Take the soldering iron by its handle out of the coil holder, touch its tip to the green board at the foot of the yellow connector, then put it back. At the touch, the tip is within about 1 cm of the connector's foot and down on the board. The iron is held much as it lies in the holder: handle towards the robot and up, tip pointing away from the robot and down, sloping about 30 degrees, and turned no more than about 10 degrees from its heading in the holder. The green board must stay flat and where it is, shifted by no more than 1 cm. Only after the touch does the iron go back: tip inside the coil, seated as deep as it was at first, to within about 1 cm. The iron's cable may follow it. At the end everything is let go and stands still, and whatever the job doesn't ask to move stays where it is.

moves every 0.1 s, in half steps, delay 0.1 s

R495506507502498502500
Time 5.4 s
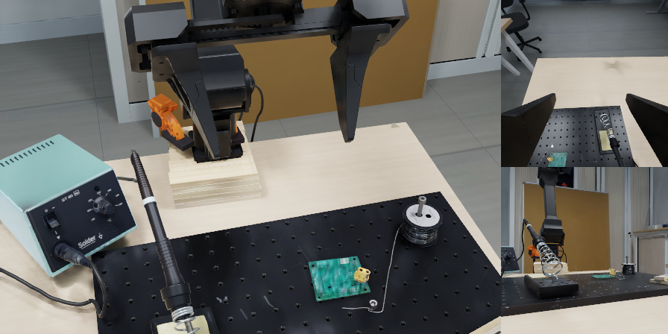C539 R504567335514566426402500481087

R490512514507498503500
R475528529513496504500
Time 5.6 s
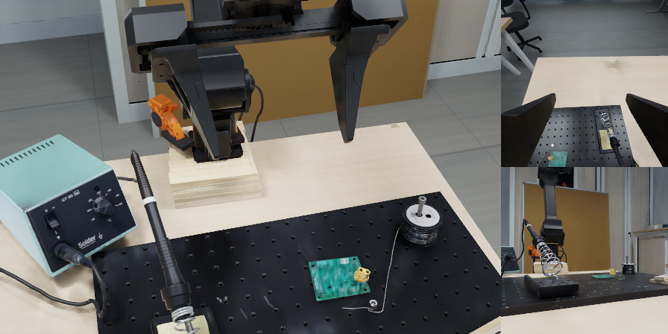C539 R504568335515566426402500480087

R463538541517492505500
R451552555524490508500
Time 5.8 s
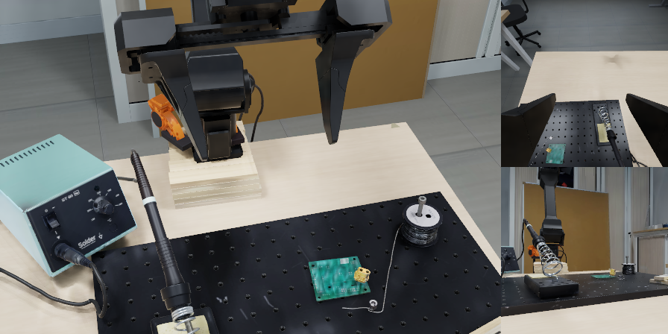C539 R502570338514569429402500480087

R443560565528488511500
R439564568530488511500
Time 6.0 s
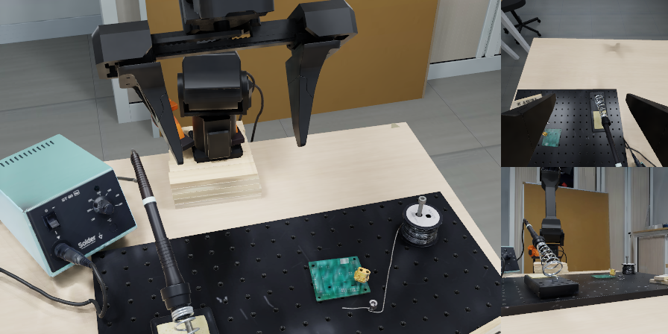C539 R495576345515576437403499475087

R439566568530488509500
R439564568530488511500
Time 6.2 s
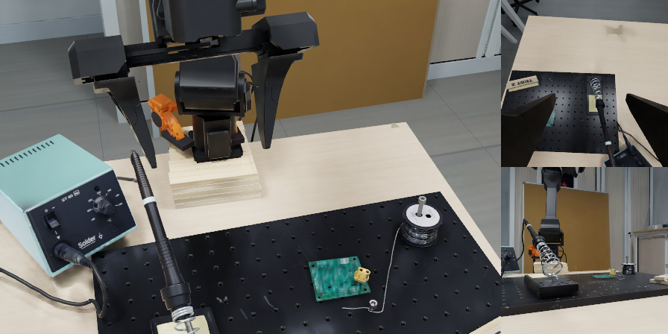C539 R489582352515583446404499471087

R439564568530488511500
R448554560526488510500
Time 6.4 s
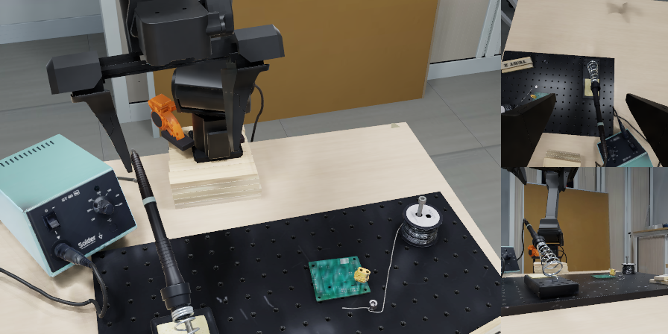C539 R483588358514588456405499467087

R457550552521490506500
R469534534515492505500
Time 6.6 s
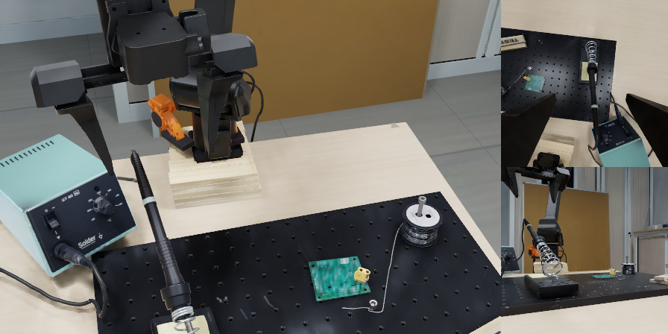C539 R479592363514592462407499464087

R482520522511496502500
R494508509
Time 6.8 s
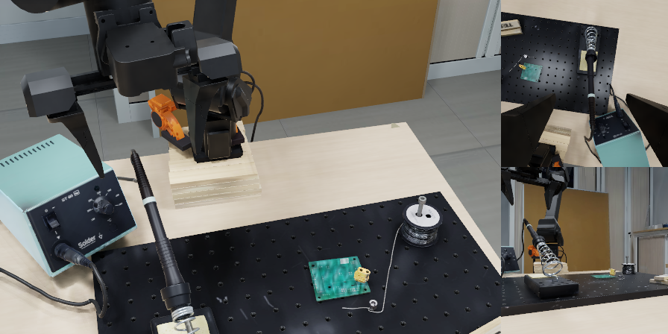C539 R475596367513594468408500462087

R497502505
hold
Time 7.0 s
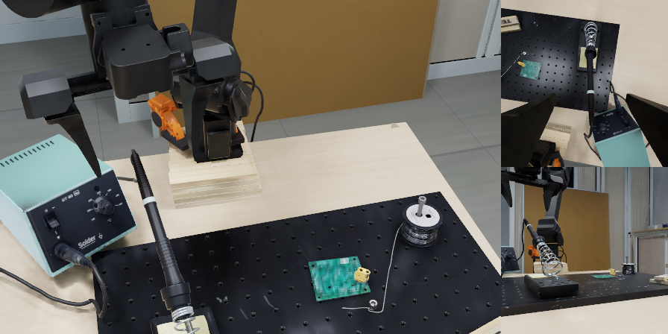C539 R474597368513594470408501462087

hold
hold
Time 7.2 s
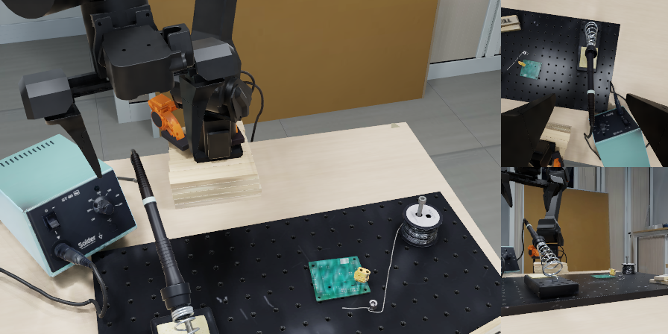C539 R474597368513594470408501461087

hold
R501508496500500502460
R503518493500500502460
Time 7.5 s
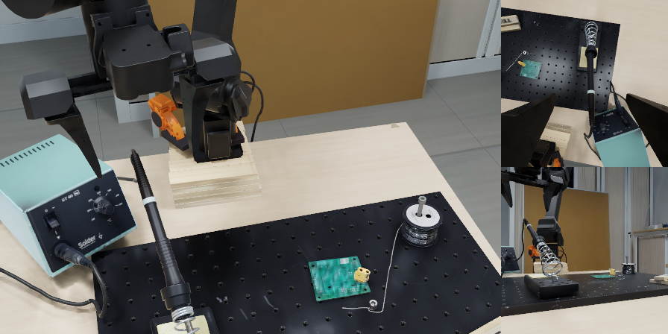C539 R474597368513594470408501461087

R504536487498498502468
R504552479498500502490
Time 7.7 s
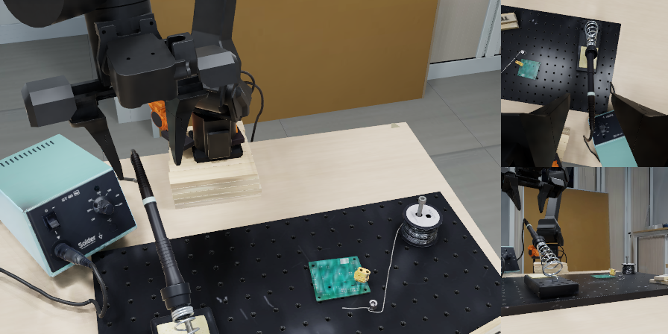C539 R475600368512595470408500461041

R506554479500500502509
R505546483
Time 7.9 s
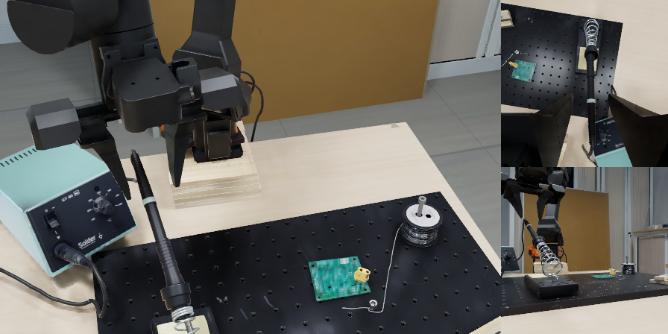C539 R475603366512594469408499460043

R504536487
R504532489
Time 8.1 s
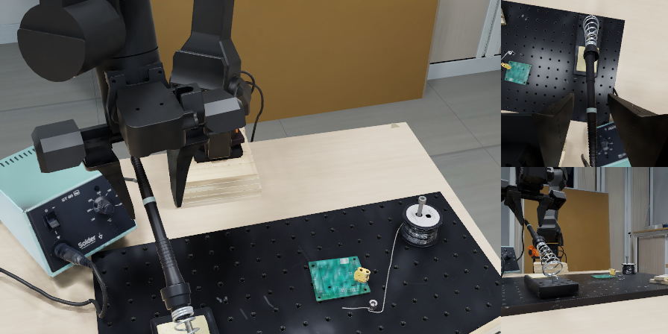C539 R476609364511595470408498461041

R503524491
R501522494
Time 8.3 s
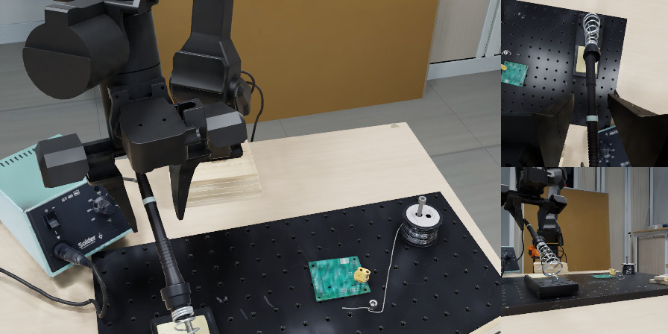C539 R476612363511595470408498461041

R504512497500500500460
R502504498500500500460
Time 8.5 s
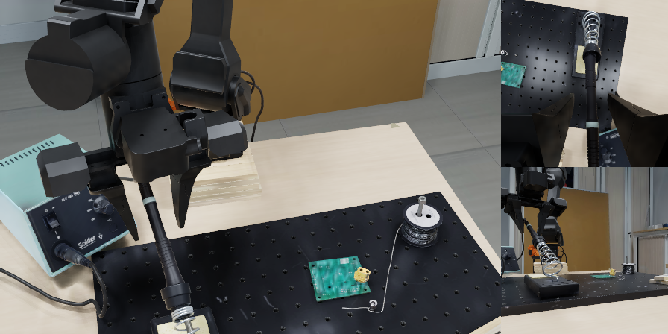C539 R476613362511595470408498461041

R500500500500500500474
R500500500500498500490
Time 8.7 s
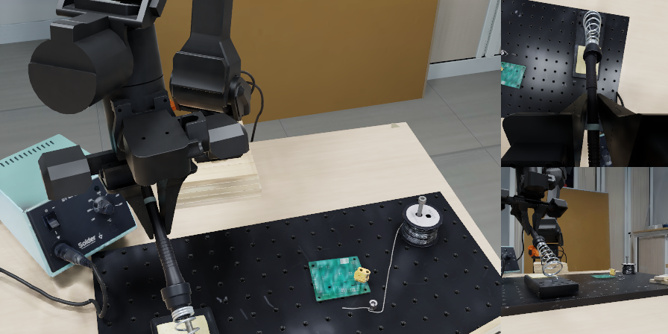C539 R476614362511595470408498461010

R500500500500500500491
R500500498500500500491
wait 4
R500490498505500503491
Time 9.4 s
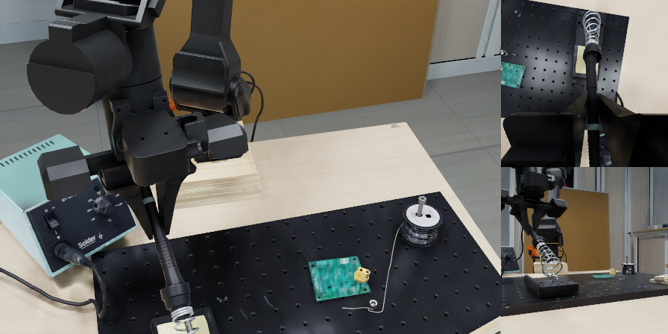C539 R476614362511595470408498461009

R501480494511500506491
R499468494516500507491
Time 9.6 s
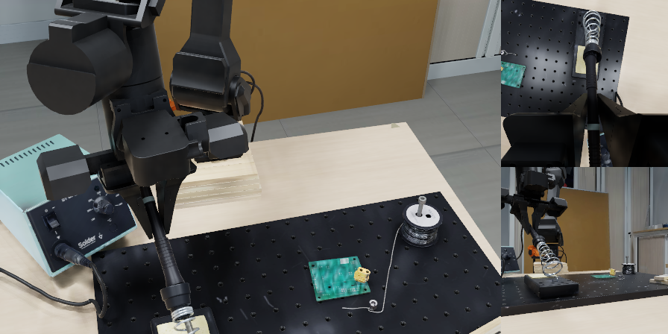C539 R476614362511595471408498460009

R496464499516500507491
R487462521511498504491
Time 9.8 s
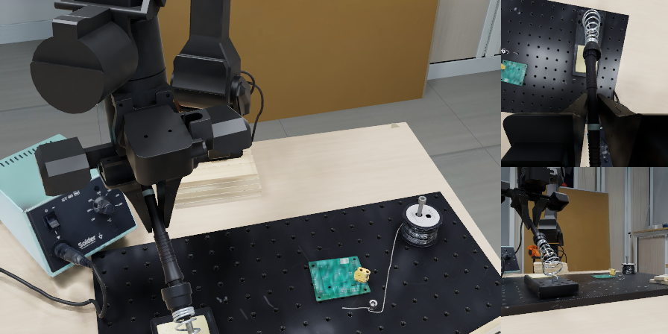C539 R476610361508597477408498460009

R481460540
R477458555
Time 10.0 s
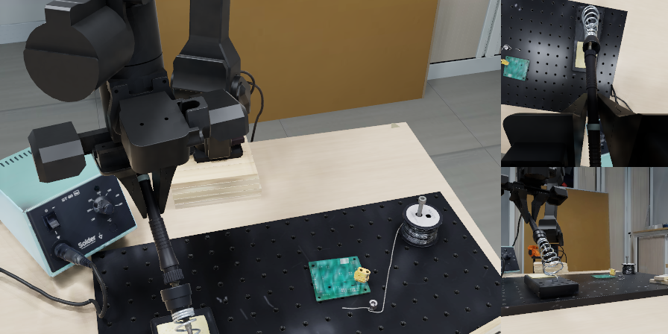C539 R475606364507598481408498460009

R476456559
R503468550
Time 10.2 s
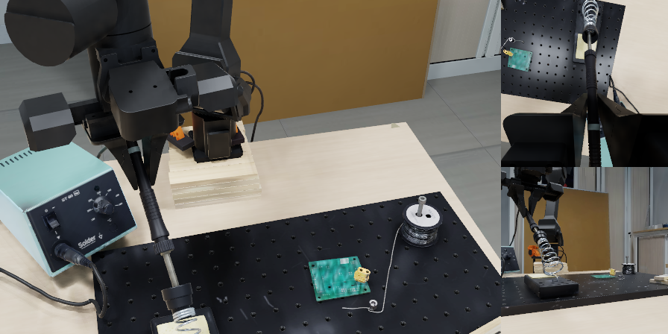C539 R473602369507598481408499460009

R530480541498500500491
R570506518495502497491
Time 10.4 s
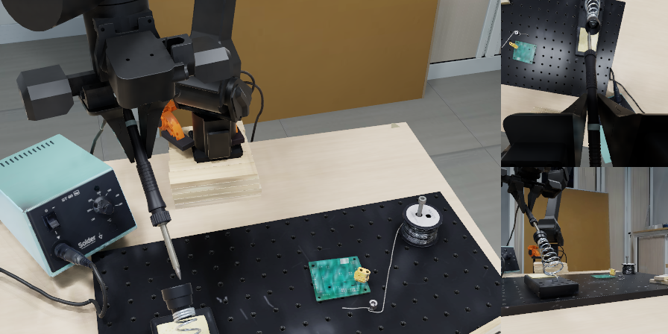C539 R472599373507598481409498459009

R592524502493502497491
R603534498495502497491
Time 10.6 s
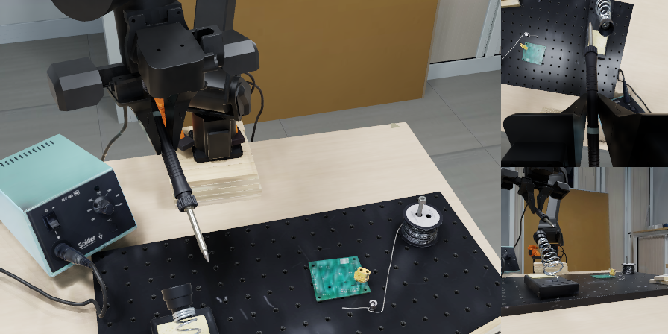C539 R481600375508597479409498459009

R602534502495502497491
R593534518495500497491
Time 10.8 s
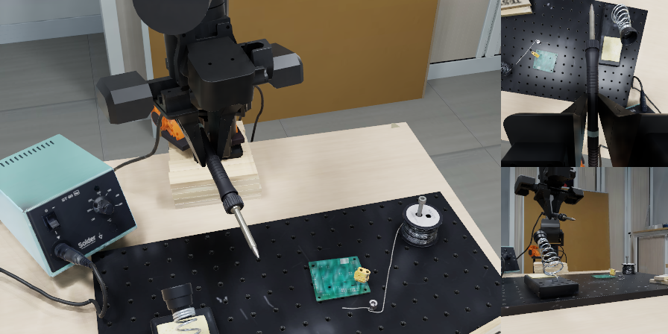C539 R491603375508597477408498460009

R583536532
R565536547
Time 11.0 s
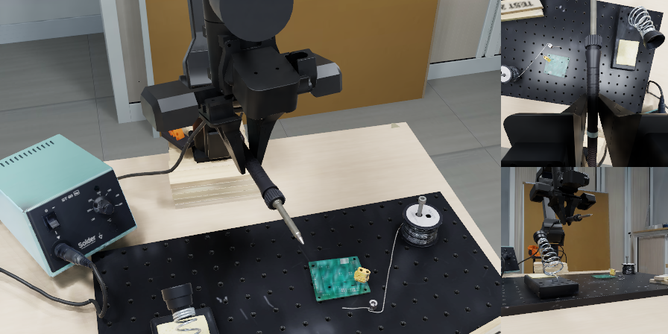C539 R499605376508597476408498460009

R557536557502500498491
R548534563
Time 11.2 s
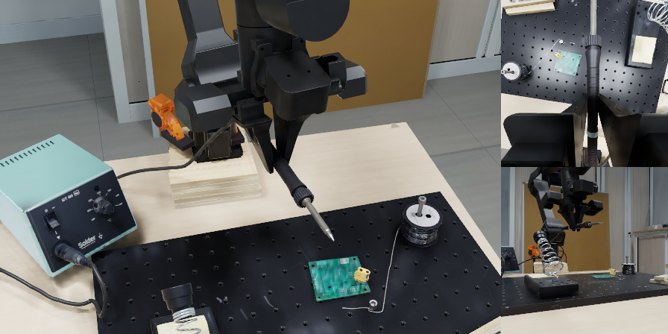C539 R507610382508597476408498460009

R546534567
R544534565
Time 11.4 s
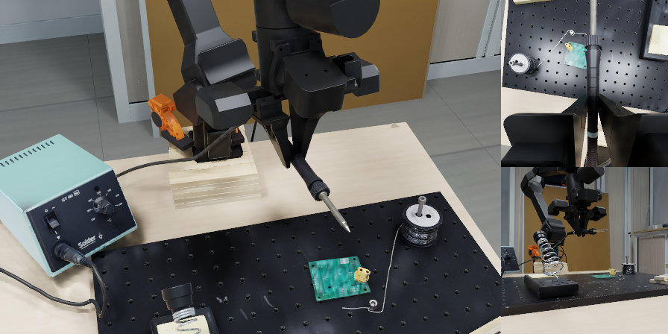C539 R512613389509597476408498460009

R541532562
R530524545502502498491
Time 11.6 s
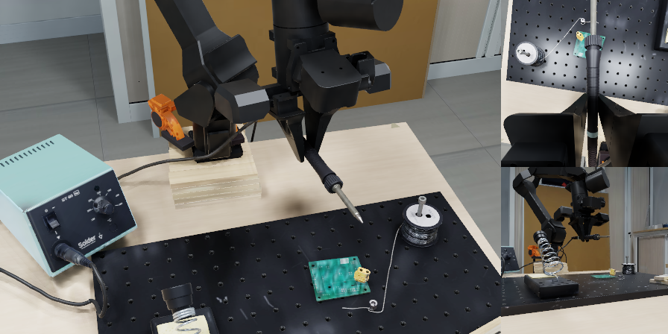C539 R516617395508597476408498460009

R520516531
R508508513
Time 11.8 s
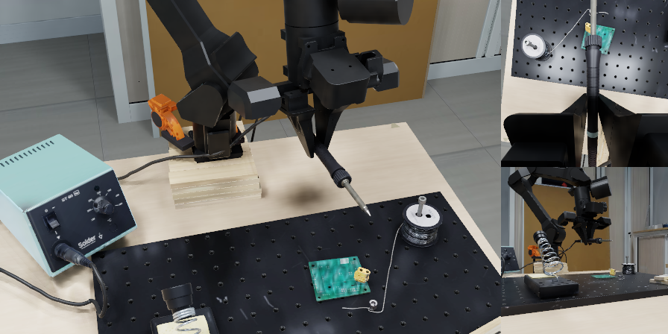C539 R518619399508597476408498461009

R503502504
hold
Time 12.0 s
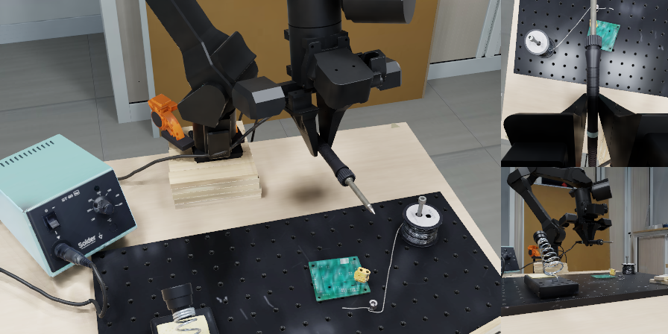C539 R519619400509597476408499461009

hold
hold
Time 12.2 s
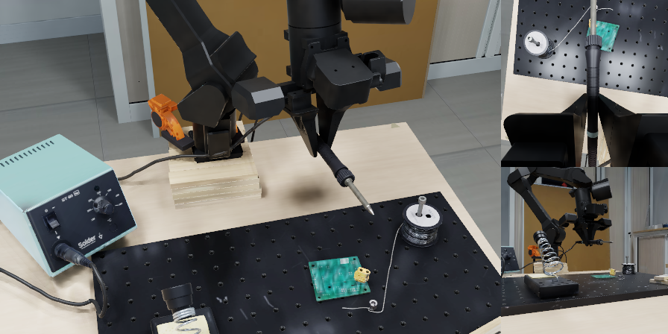C539 R519619400509597476408499461009

hold
R496508501509498505491
R494514499516496509491
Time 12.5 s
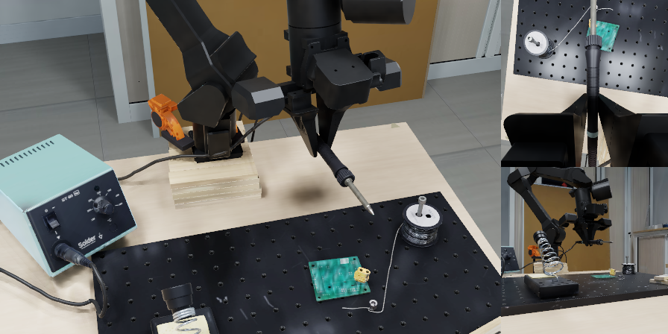C539 R519619400508597477408498461009

R492520499524496512491
R494522501529496513491
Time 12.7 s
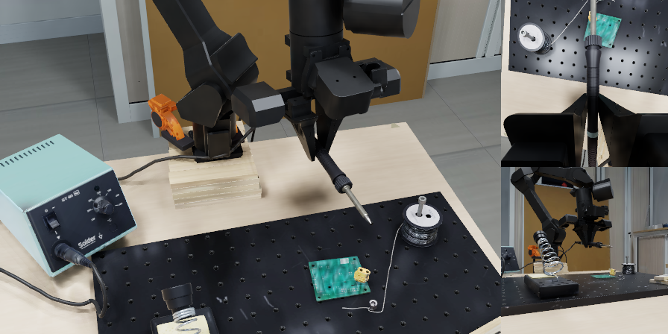C539 R519621400506598482408498460009

R492522501531496513491
R492522501529494513491
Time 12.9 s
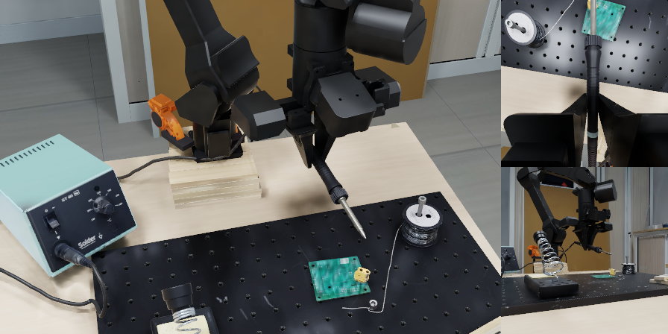C539 R518623400500600494409498459009

R492520499526494512491
R492518499522496510491
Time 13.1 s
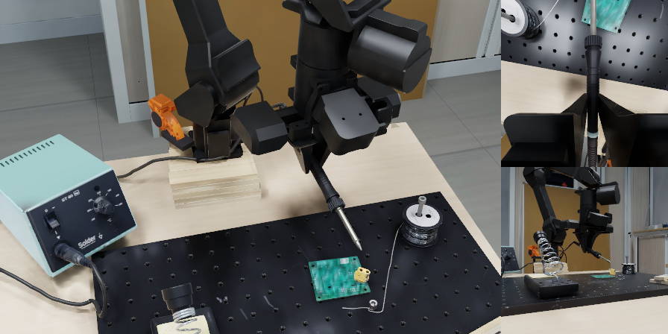C539 R517626400496600504410498457009

R496510499513498506491
hold
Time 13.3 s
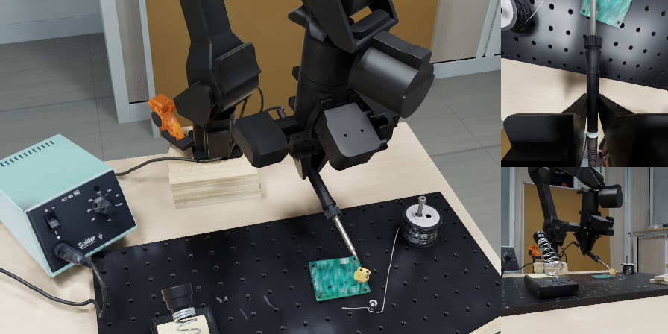C539 R516627400494599509410499456009

hold
hold
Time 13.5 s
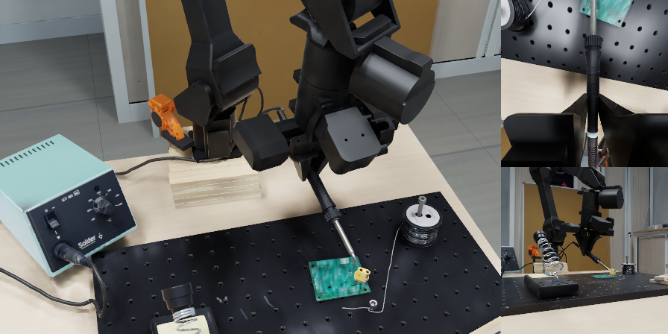C539 R516627400493599511410499455009

hold
R501500494504500501491
R502502487507498505491
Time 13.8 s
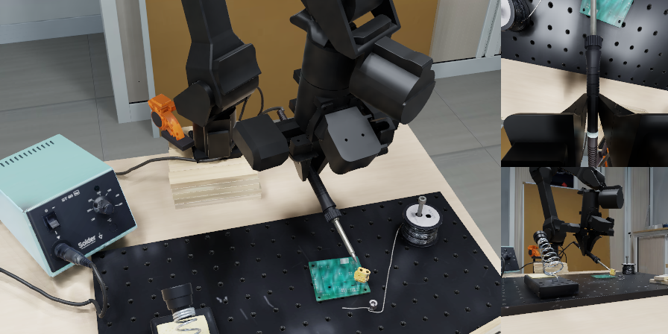C539 R516627400493599512410499455009

R503504485509498505491
R502506487509498505491
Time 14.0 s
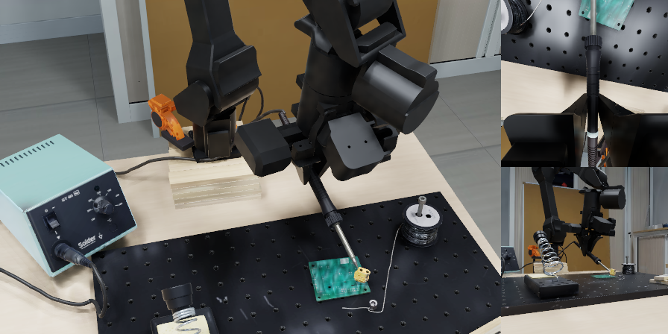C539 R516628398491599514411499455009

R502508489507498503491
R501508492
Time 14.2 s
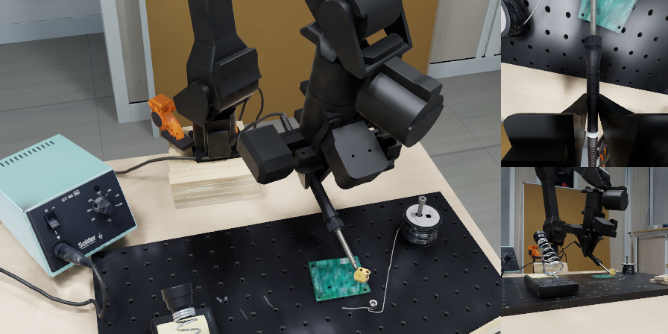C539 R517628397490598517411499454009

R501504496
hold
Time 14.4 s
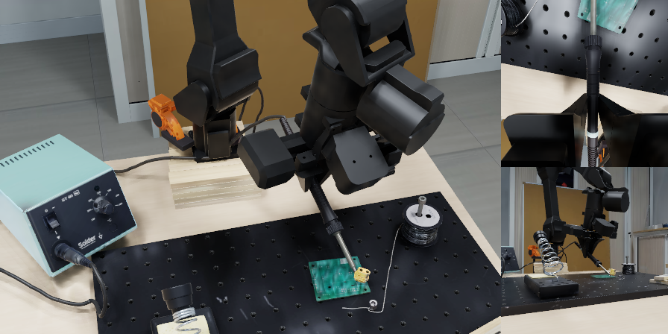C539 R517629397489598518411499454009

hold
hold
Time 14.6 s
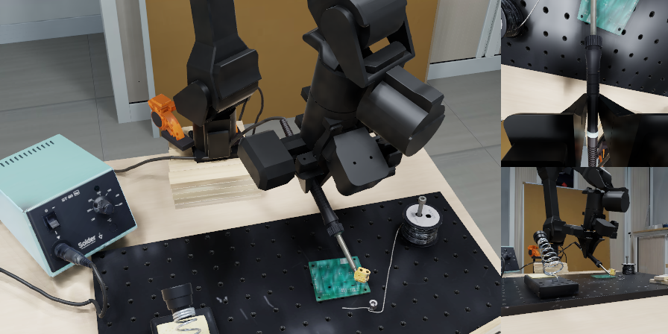C539 R517629397489598518411499454009

hold
R500502500
R500506500
R500504500
R498504502
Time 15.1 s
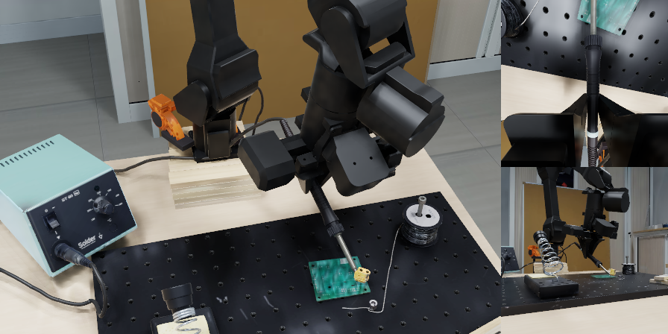C539 R517629397489598518411499454009

hold
hold
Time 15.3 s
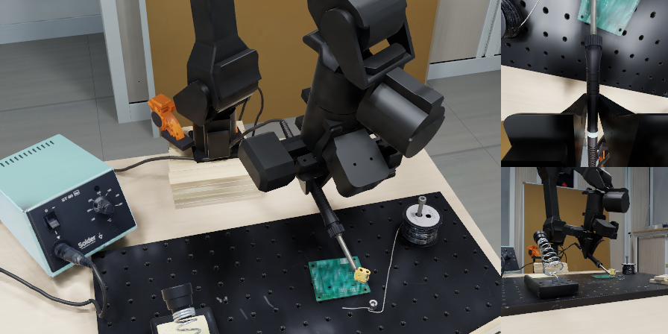C539 R517630396489598518411499454009

R497494507496502499491
R494486513491502495491
R487478504487502494491
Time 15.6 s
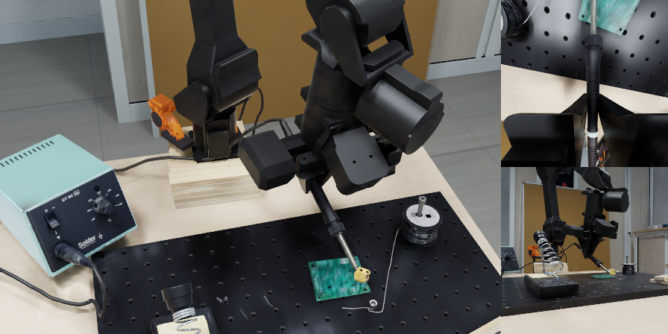C539 R517629397491598516411499454009

R481474495484504493491
R471476464489504496491
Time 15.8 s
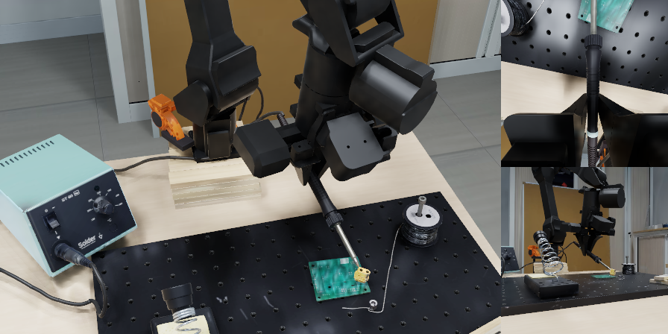C539 R516626397493599512411499455009

R465478441493502497491
R462478422493502497491
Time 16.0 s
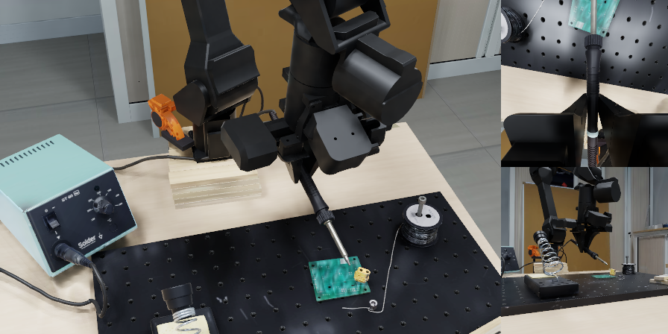C539 R512624394495599509410499457009

R459478420494502499491
R452474427492500499491
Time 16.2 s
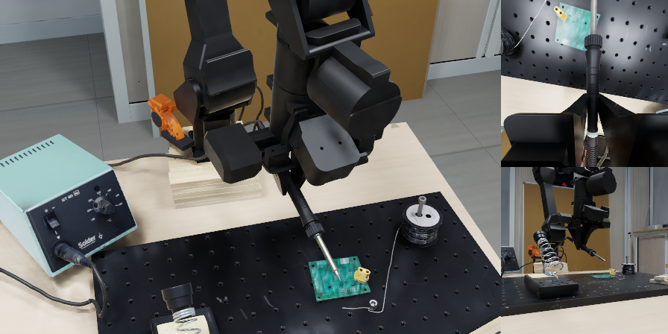C539 R509622386496600507410499457009

R445470433492500499491
R433464457500502500491
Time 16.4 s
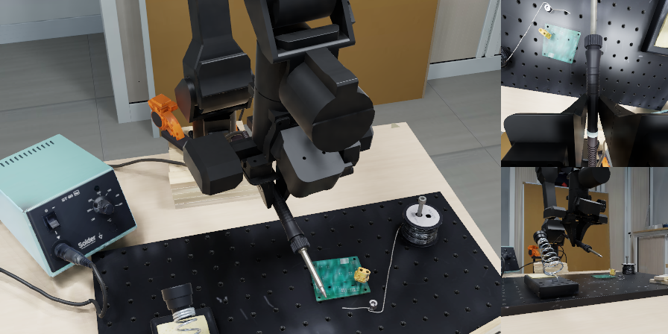C539 R504620379497600504409499458009

R424460475505502503491
R420458498507502505491
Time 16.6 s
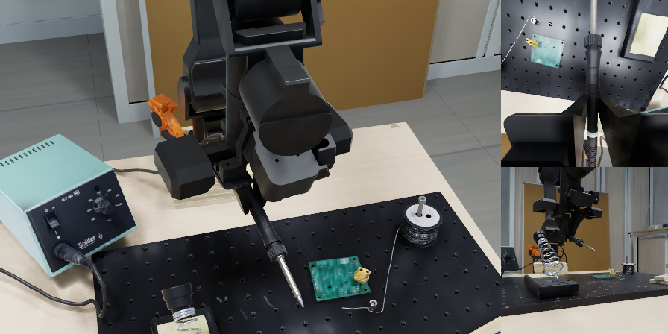C539 R497616374497600504409499458009

R421458510509502505491
R420458516509500505491
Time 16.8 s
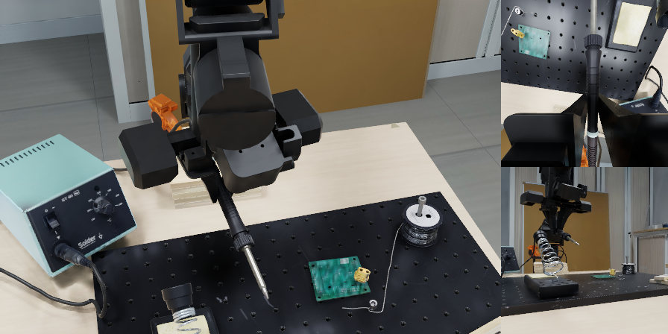C539 R489612375495600508409499459009

R420458518509500505491
R426460517507500505491
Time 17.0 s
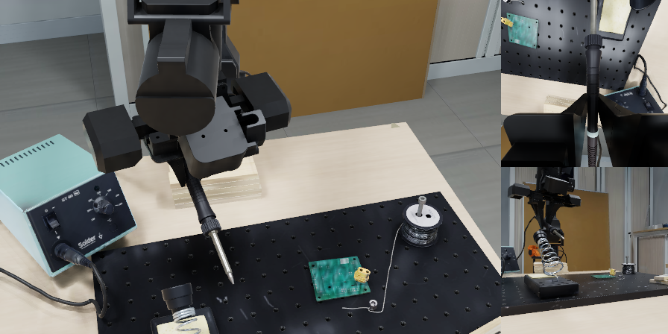C539 R481608376494599511409499459009

R432464516507500505491
R451476513505502503491
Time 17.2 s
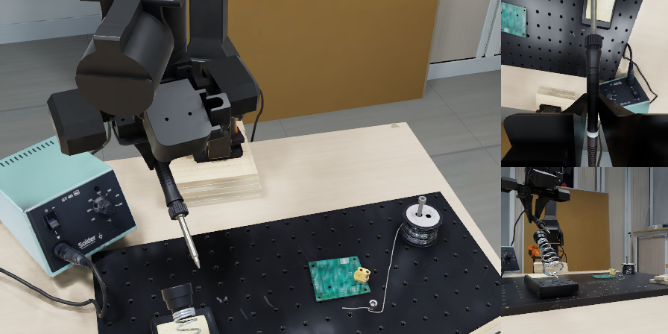C539 R474604378493599513409499459009

R469484508
R488492502
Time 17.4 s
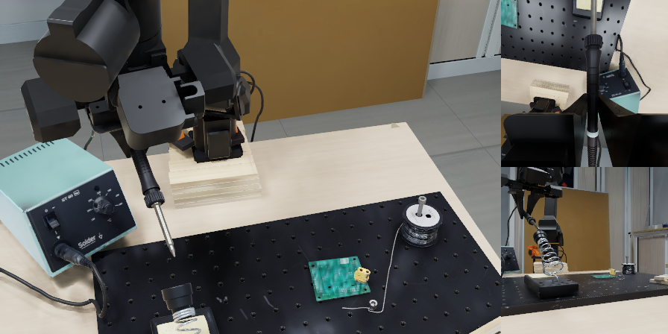C539 R469602379492599515409499459009

R496496501
hold
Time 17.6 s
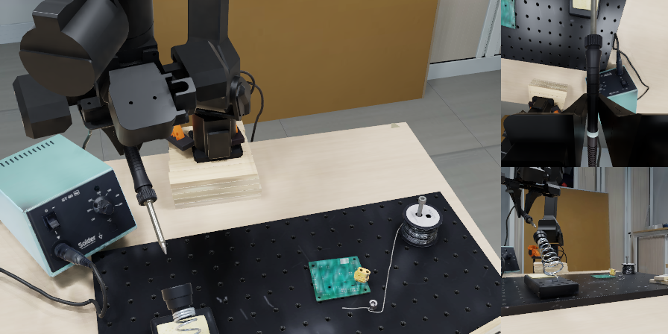C539 R468601379492599514409499460009

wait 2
R503504491504500501491
R507508484507500503491
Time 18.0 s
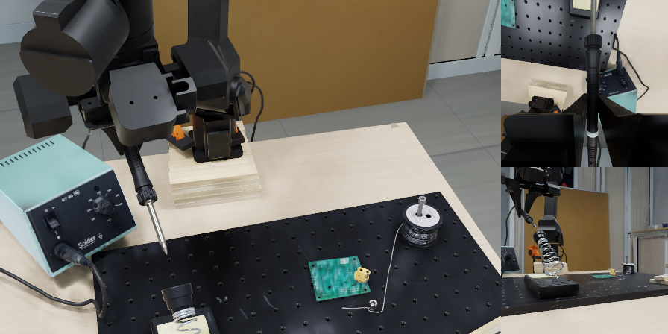C539 R468601379492599514409499459009

R513510471509500505491
R514512465509500505491
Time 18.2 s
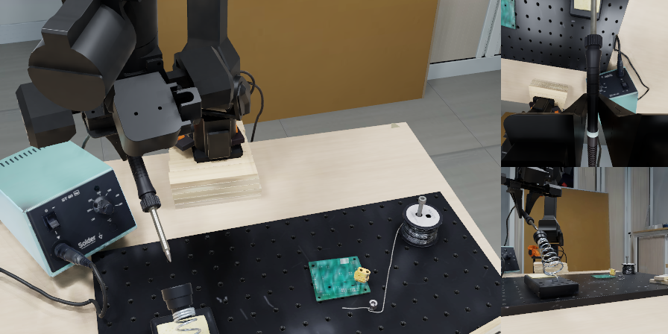C539 R469602378492598517409499459009

R517516460509500505491
R517518460509500505491
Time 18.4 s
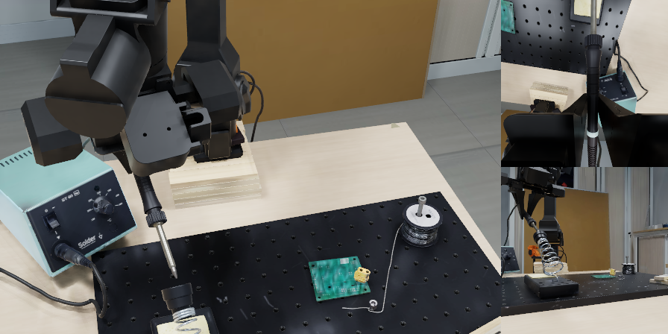C539 R471603373490597521409499459009

R519518458509500505491
R517518458507502505491
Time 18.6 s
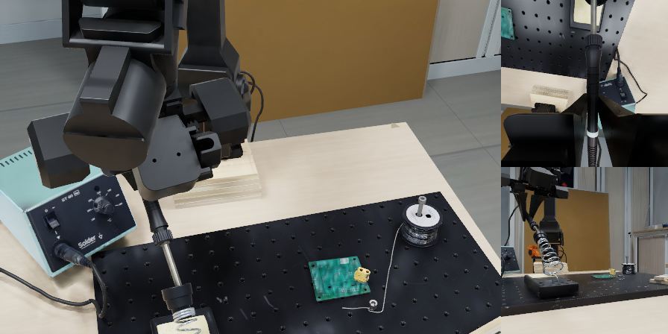C539 R473605369488596524409499459009

R514516465505500503491
R513514469505500503491
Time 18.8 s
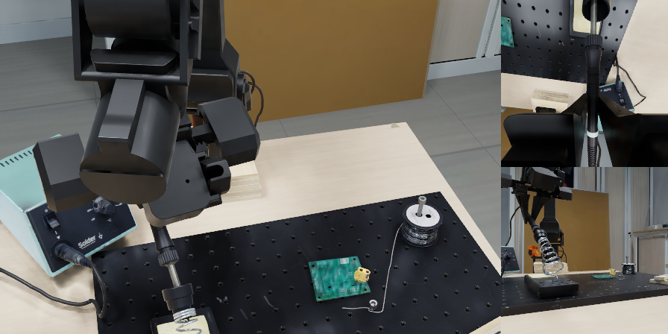C539 R475607365487596526409499459009

R510512476
R510512476
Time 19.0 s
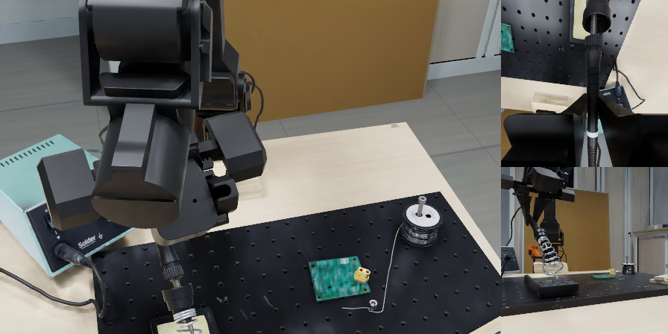C539 R476609363486595528409499459009

R506516489498500498491
R502518500493500497491
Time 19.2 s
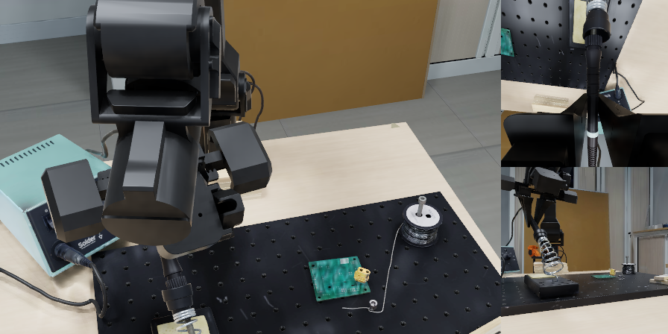C539 R476610361485595529409498459009

R501520506491500495491
R499520508489502494491
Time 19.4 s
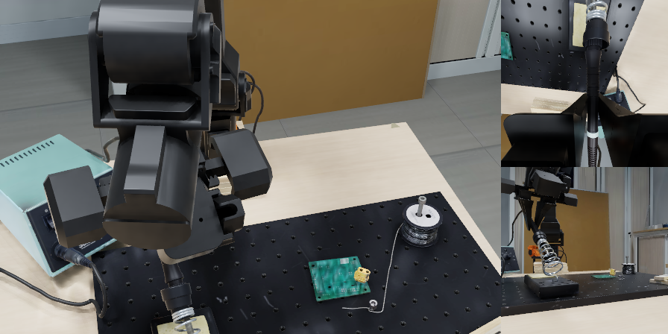C539 R477612361486596526409498459009

R500520510491502495491
R499518508491500495491
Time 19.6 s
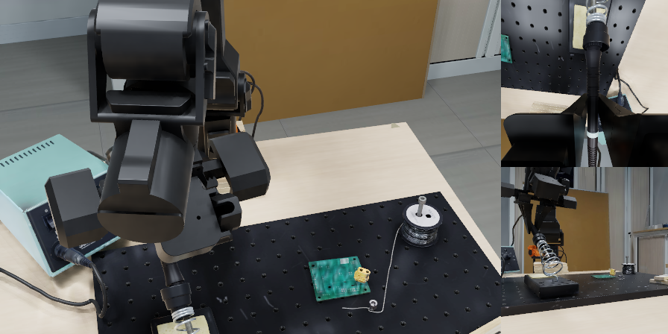C539 R477613361488597523408498460009

R501508504
R500502502
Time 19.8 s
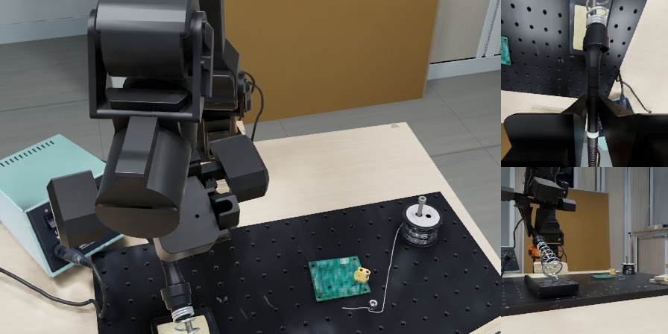C539 R476615362490598519408498460009

R500500500
hold
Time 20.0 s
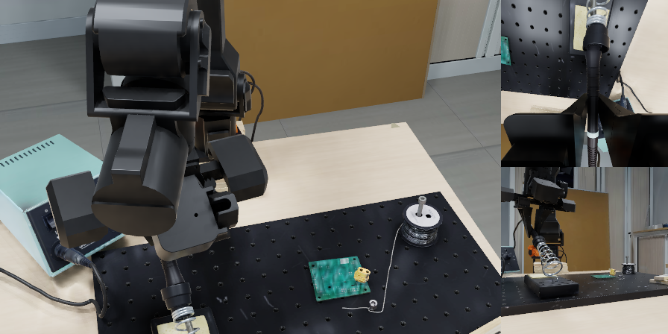C539 R476616362490598519408499460009

hold
hold
R500500500500500500539
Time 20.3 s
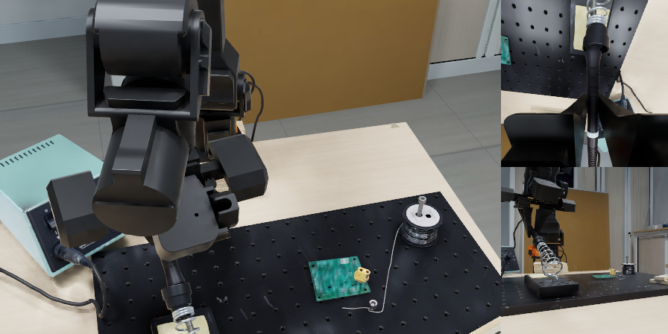C539 R477615362490598519408499460009

R500498502500500500539
R500496500500500500533
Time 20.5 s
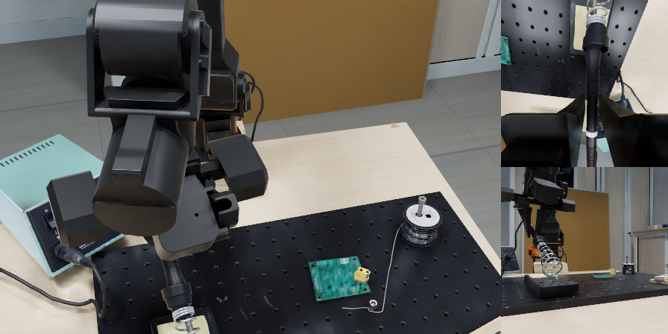C539 R477615362490598519408499460025

R502496498500500500511
R503478495
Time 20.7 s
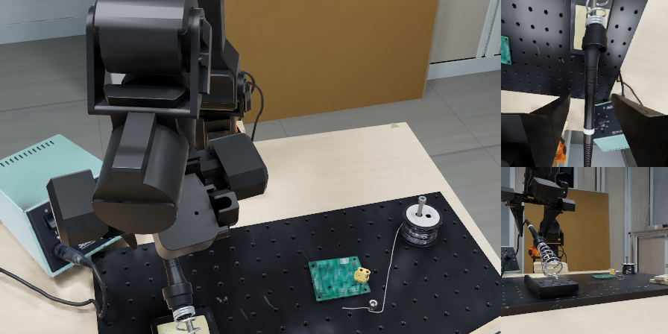C539 R477615362490598519408499460049

R501462496
R500450500487500496500
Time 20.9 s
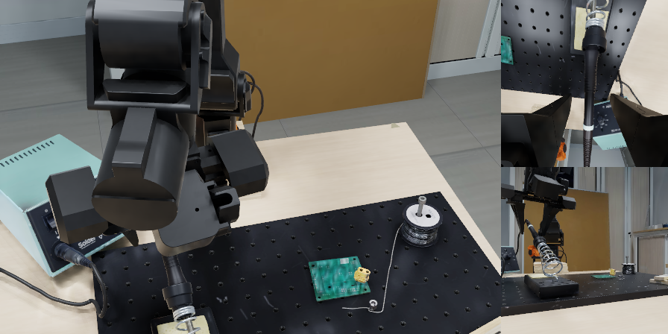C539 R477613362490598519408499460047

R499448504476500490500
R497442509467500486500
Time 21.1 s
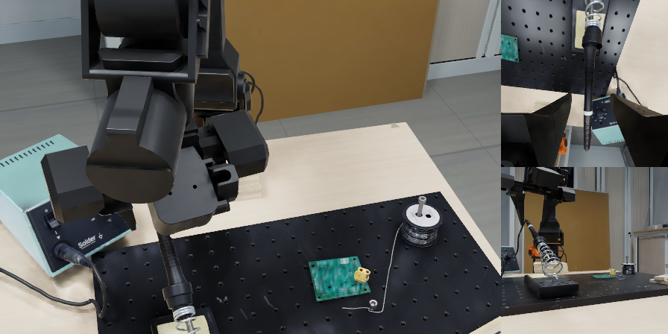C539 R477608362492599515408498460047

R495440509467498486500
R495450509474498488500
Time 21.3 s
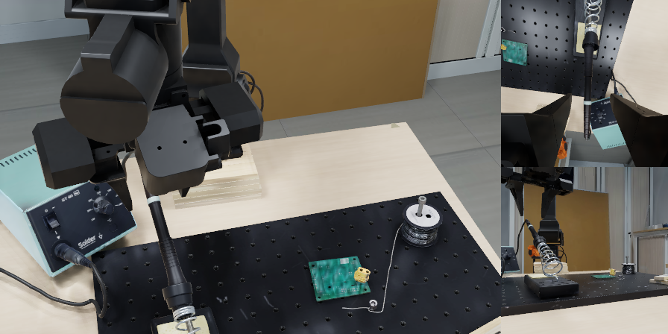C539 R476602363497600503408498460047

R499466506482500491500
R498482502491500497500
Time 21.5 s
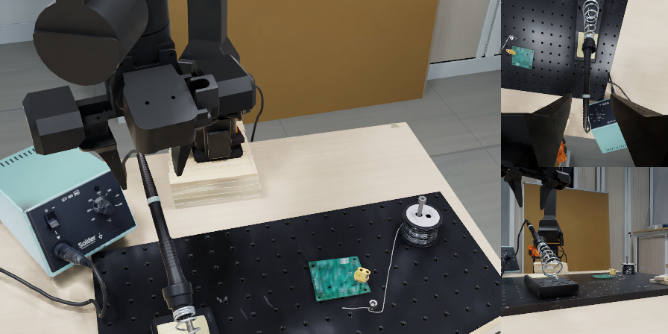C539 R476598364500600496408498460047

R500494500
hold
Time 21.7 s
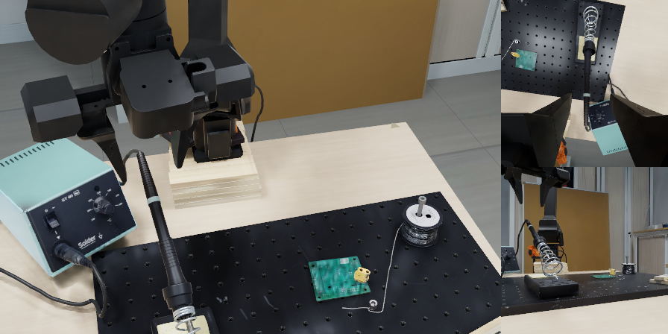C539 R476596364502600492408499461047

hold
hold
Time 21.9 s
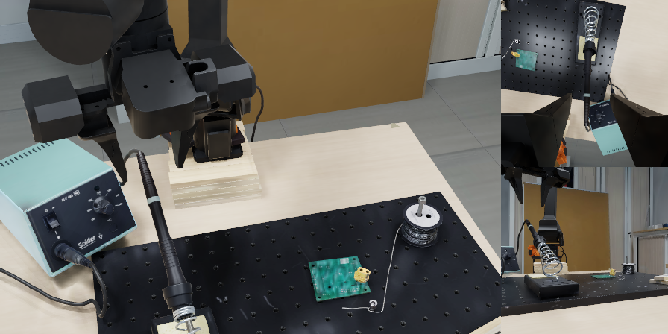C539 R476596364502600492408499460047

hold
hold
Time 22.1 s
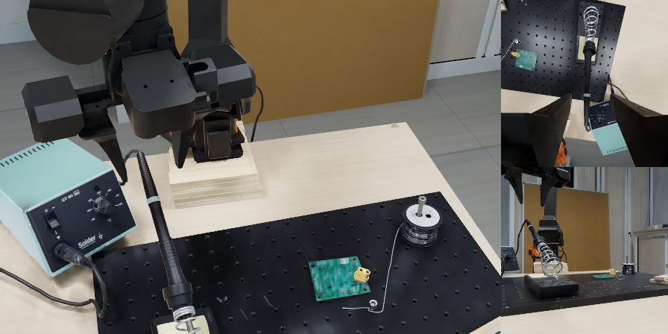C539 R476596364502600492408499460047

hold
hold
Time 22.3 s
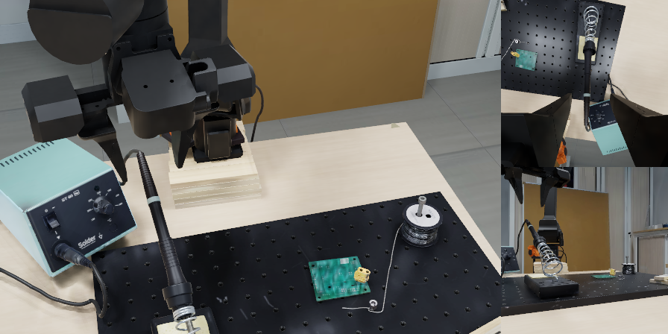C539 R476596364502600492408498460047

hold
hold
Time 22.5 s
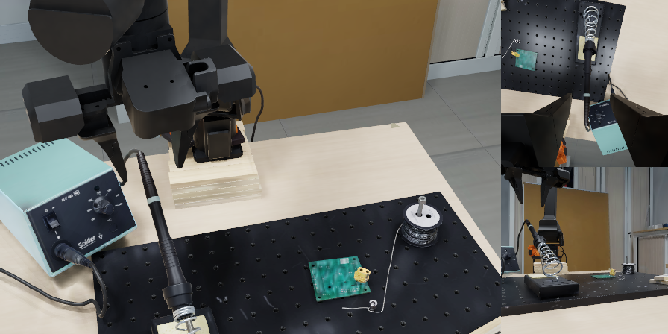C539 R476596364502600492408498460047

hold
hold
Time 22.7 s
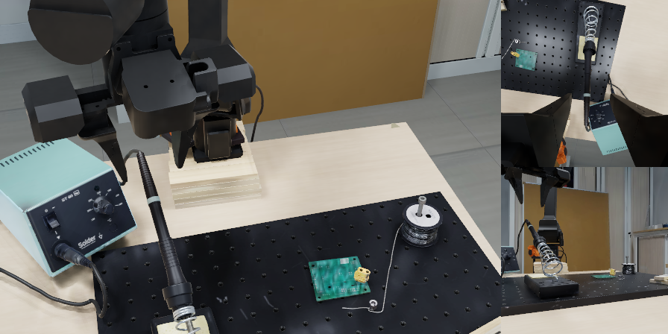C539 R476596364502600492408498460047

hold
hold
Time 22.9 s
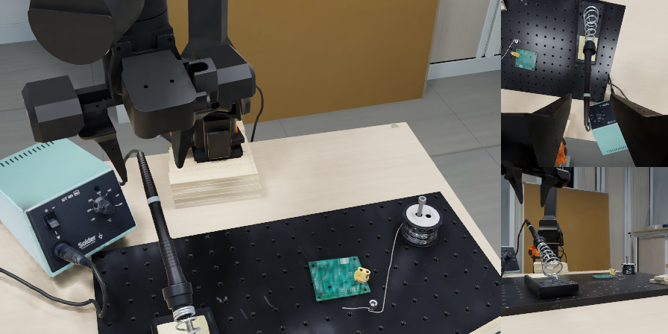C539 R476596364502600492408498460047

done
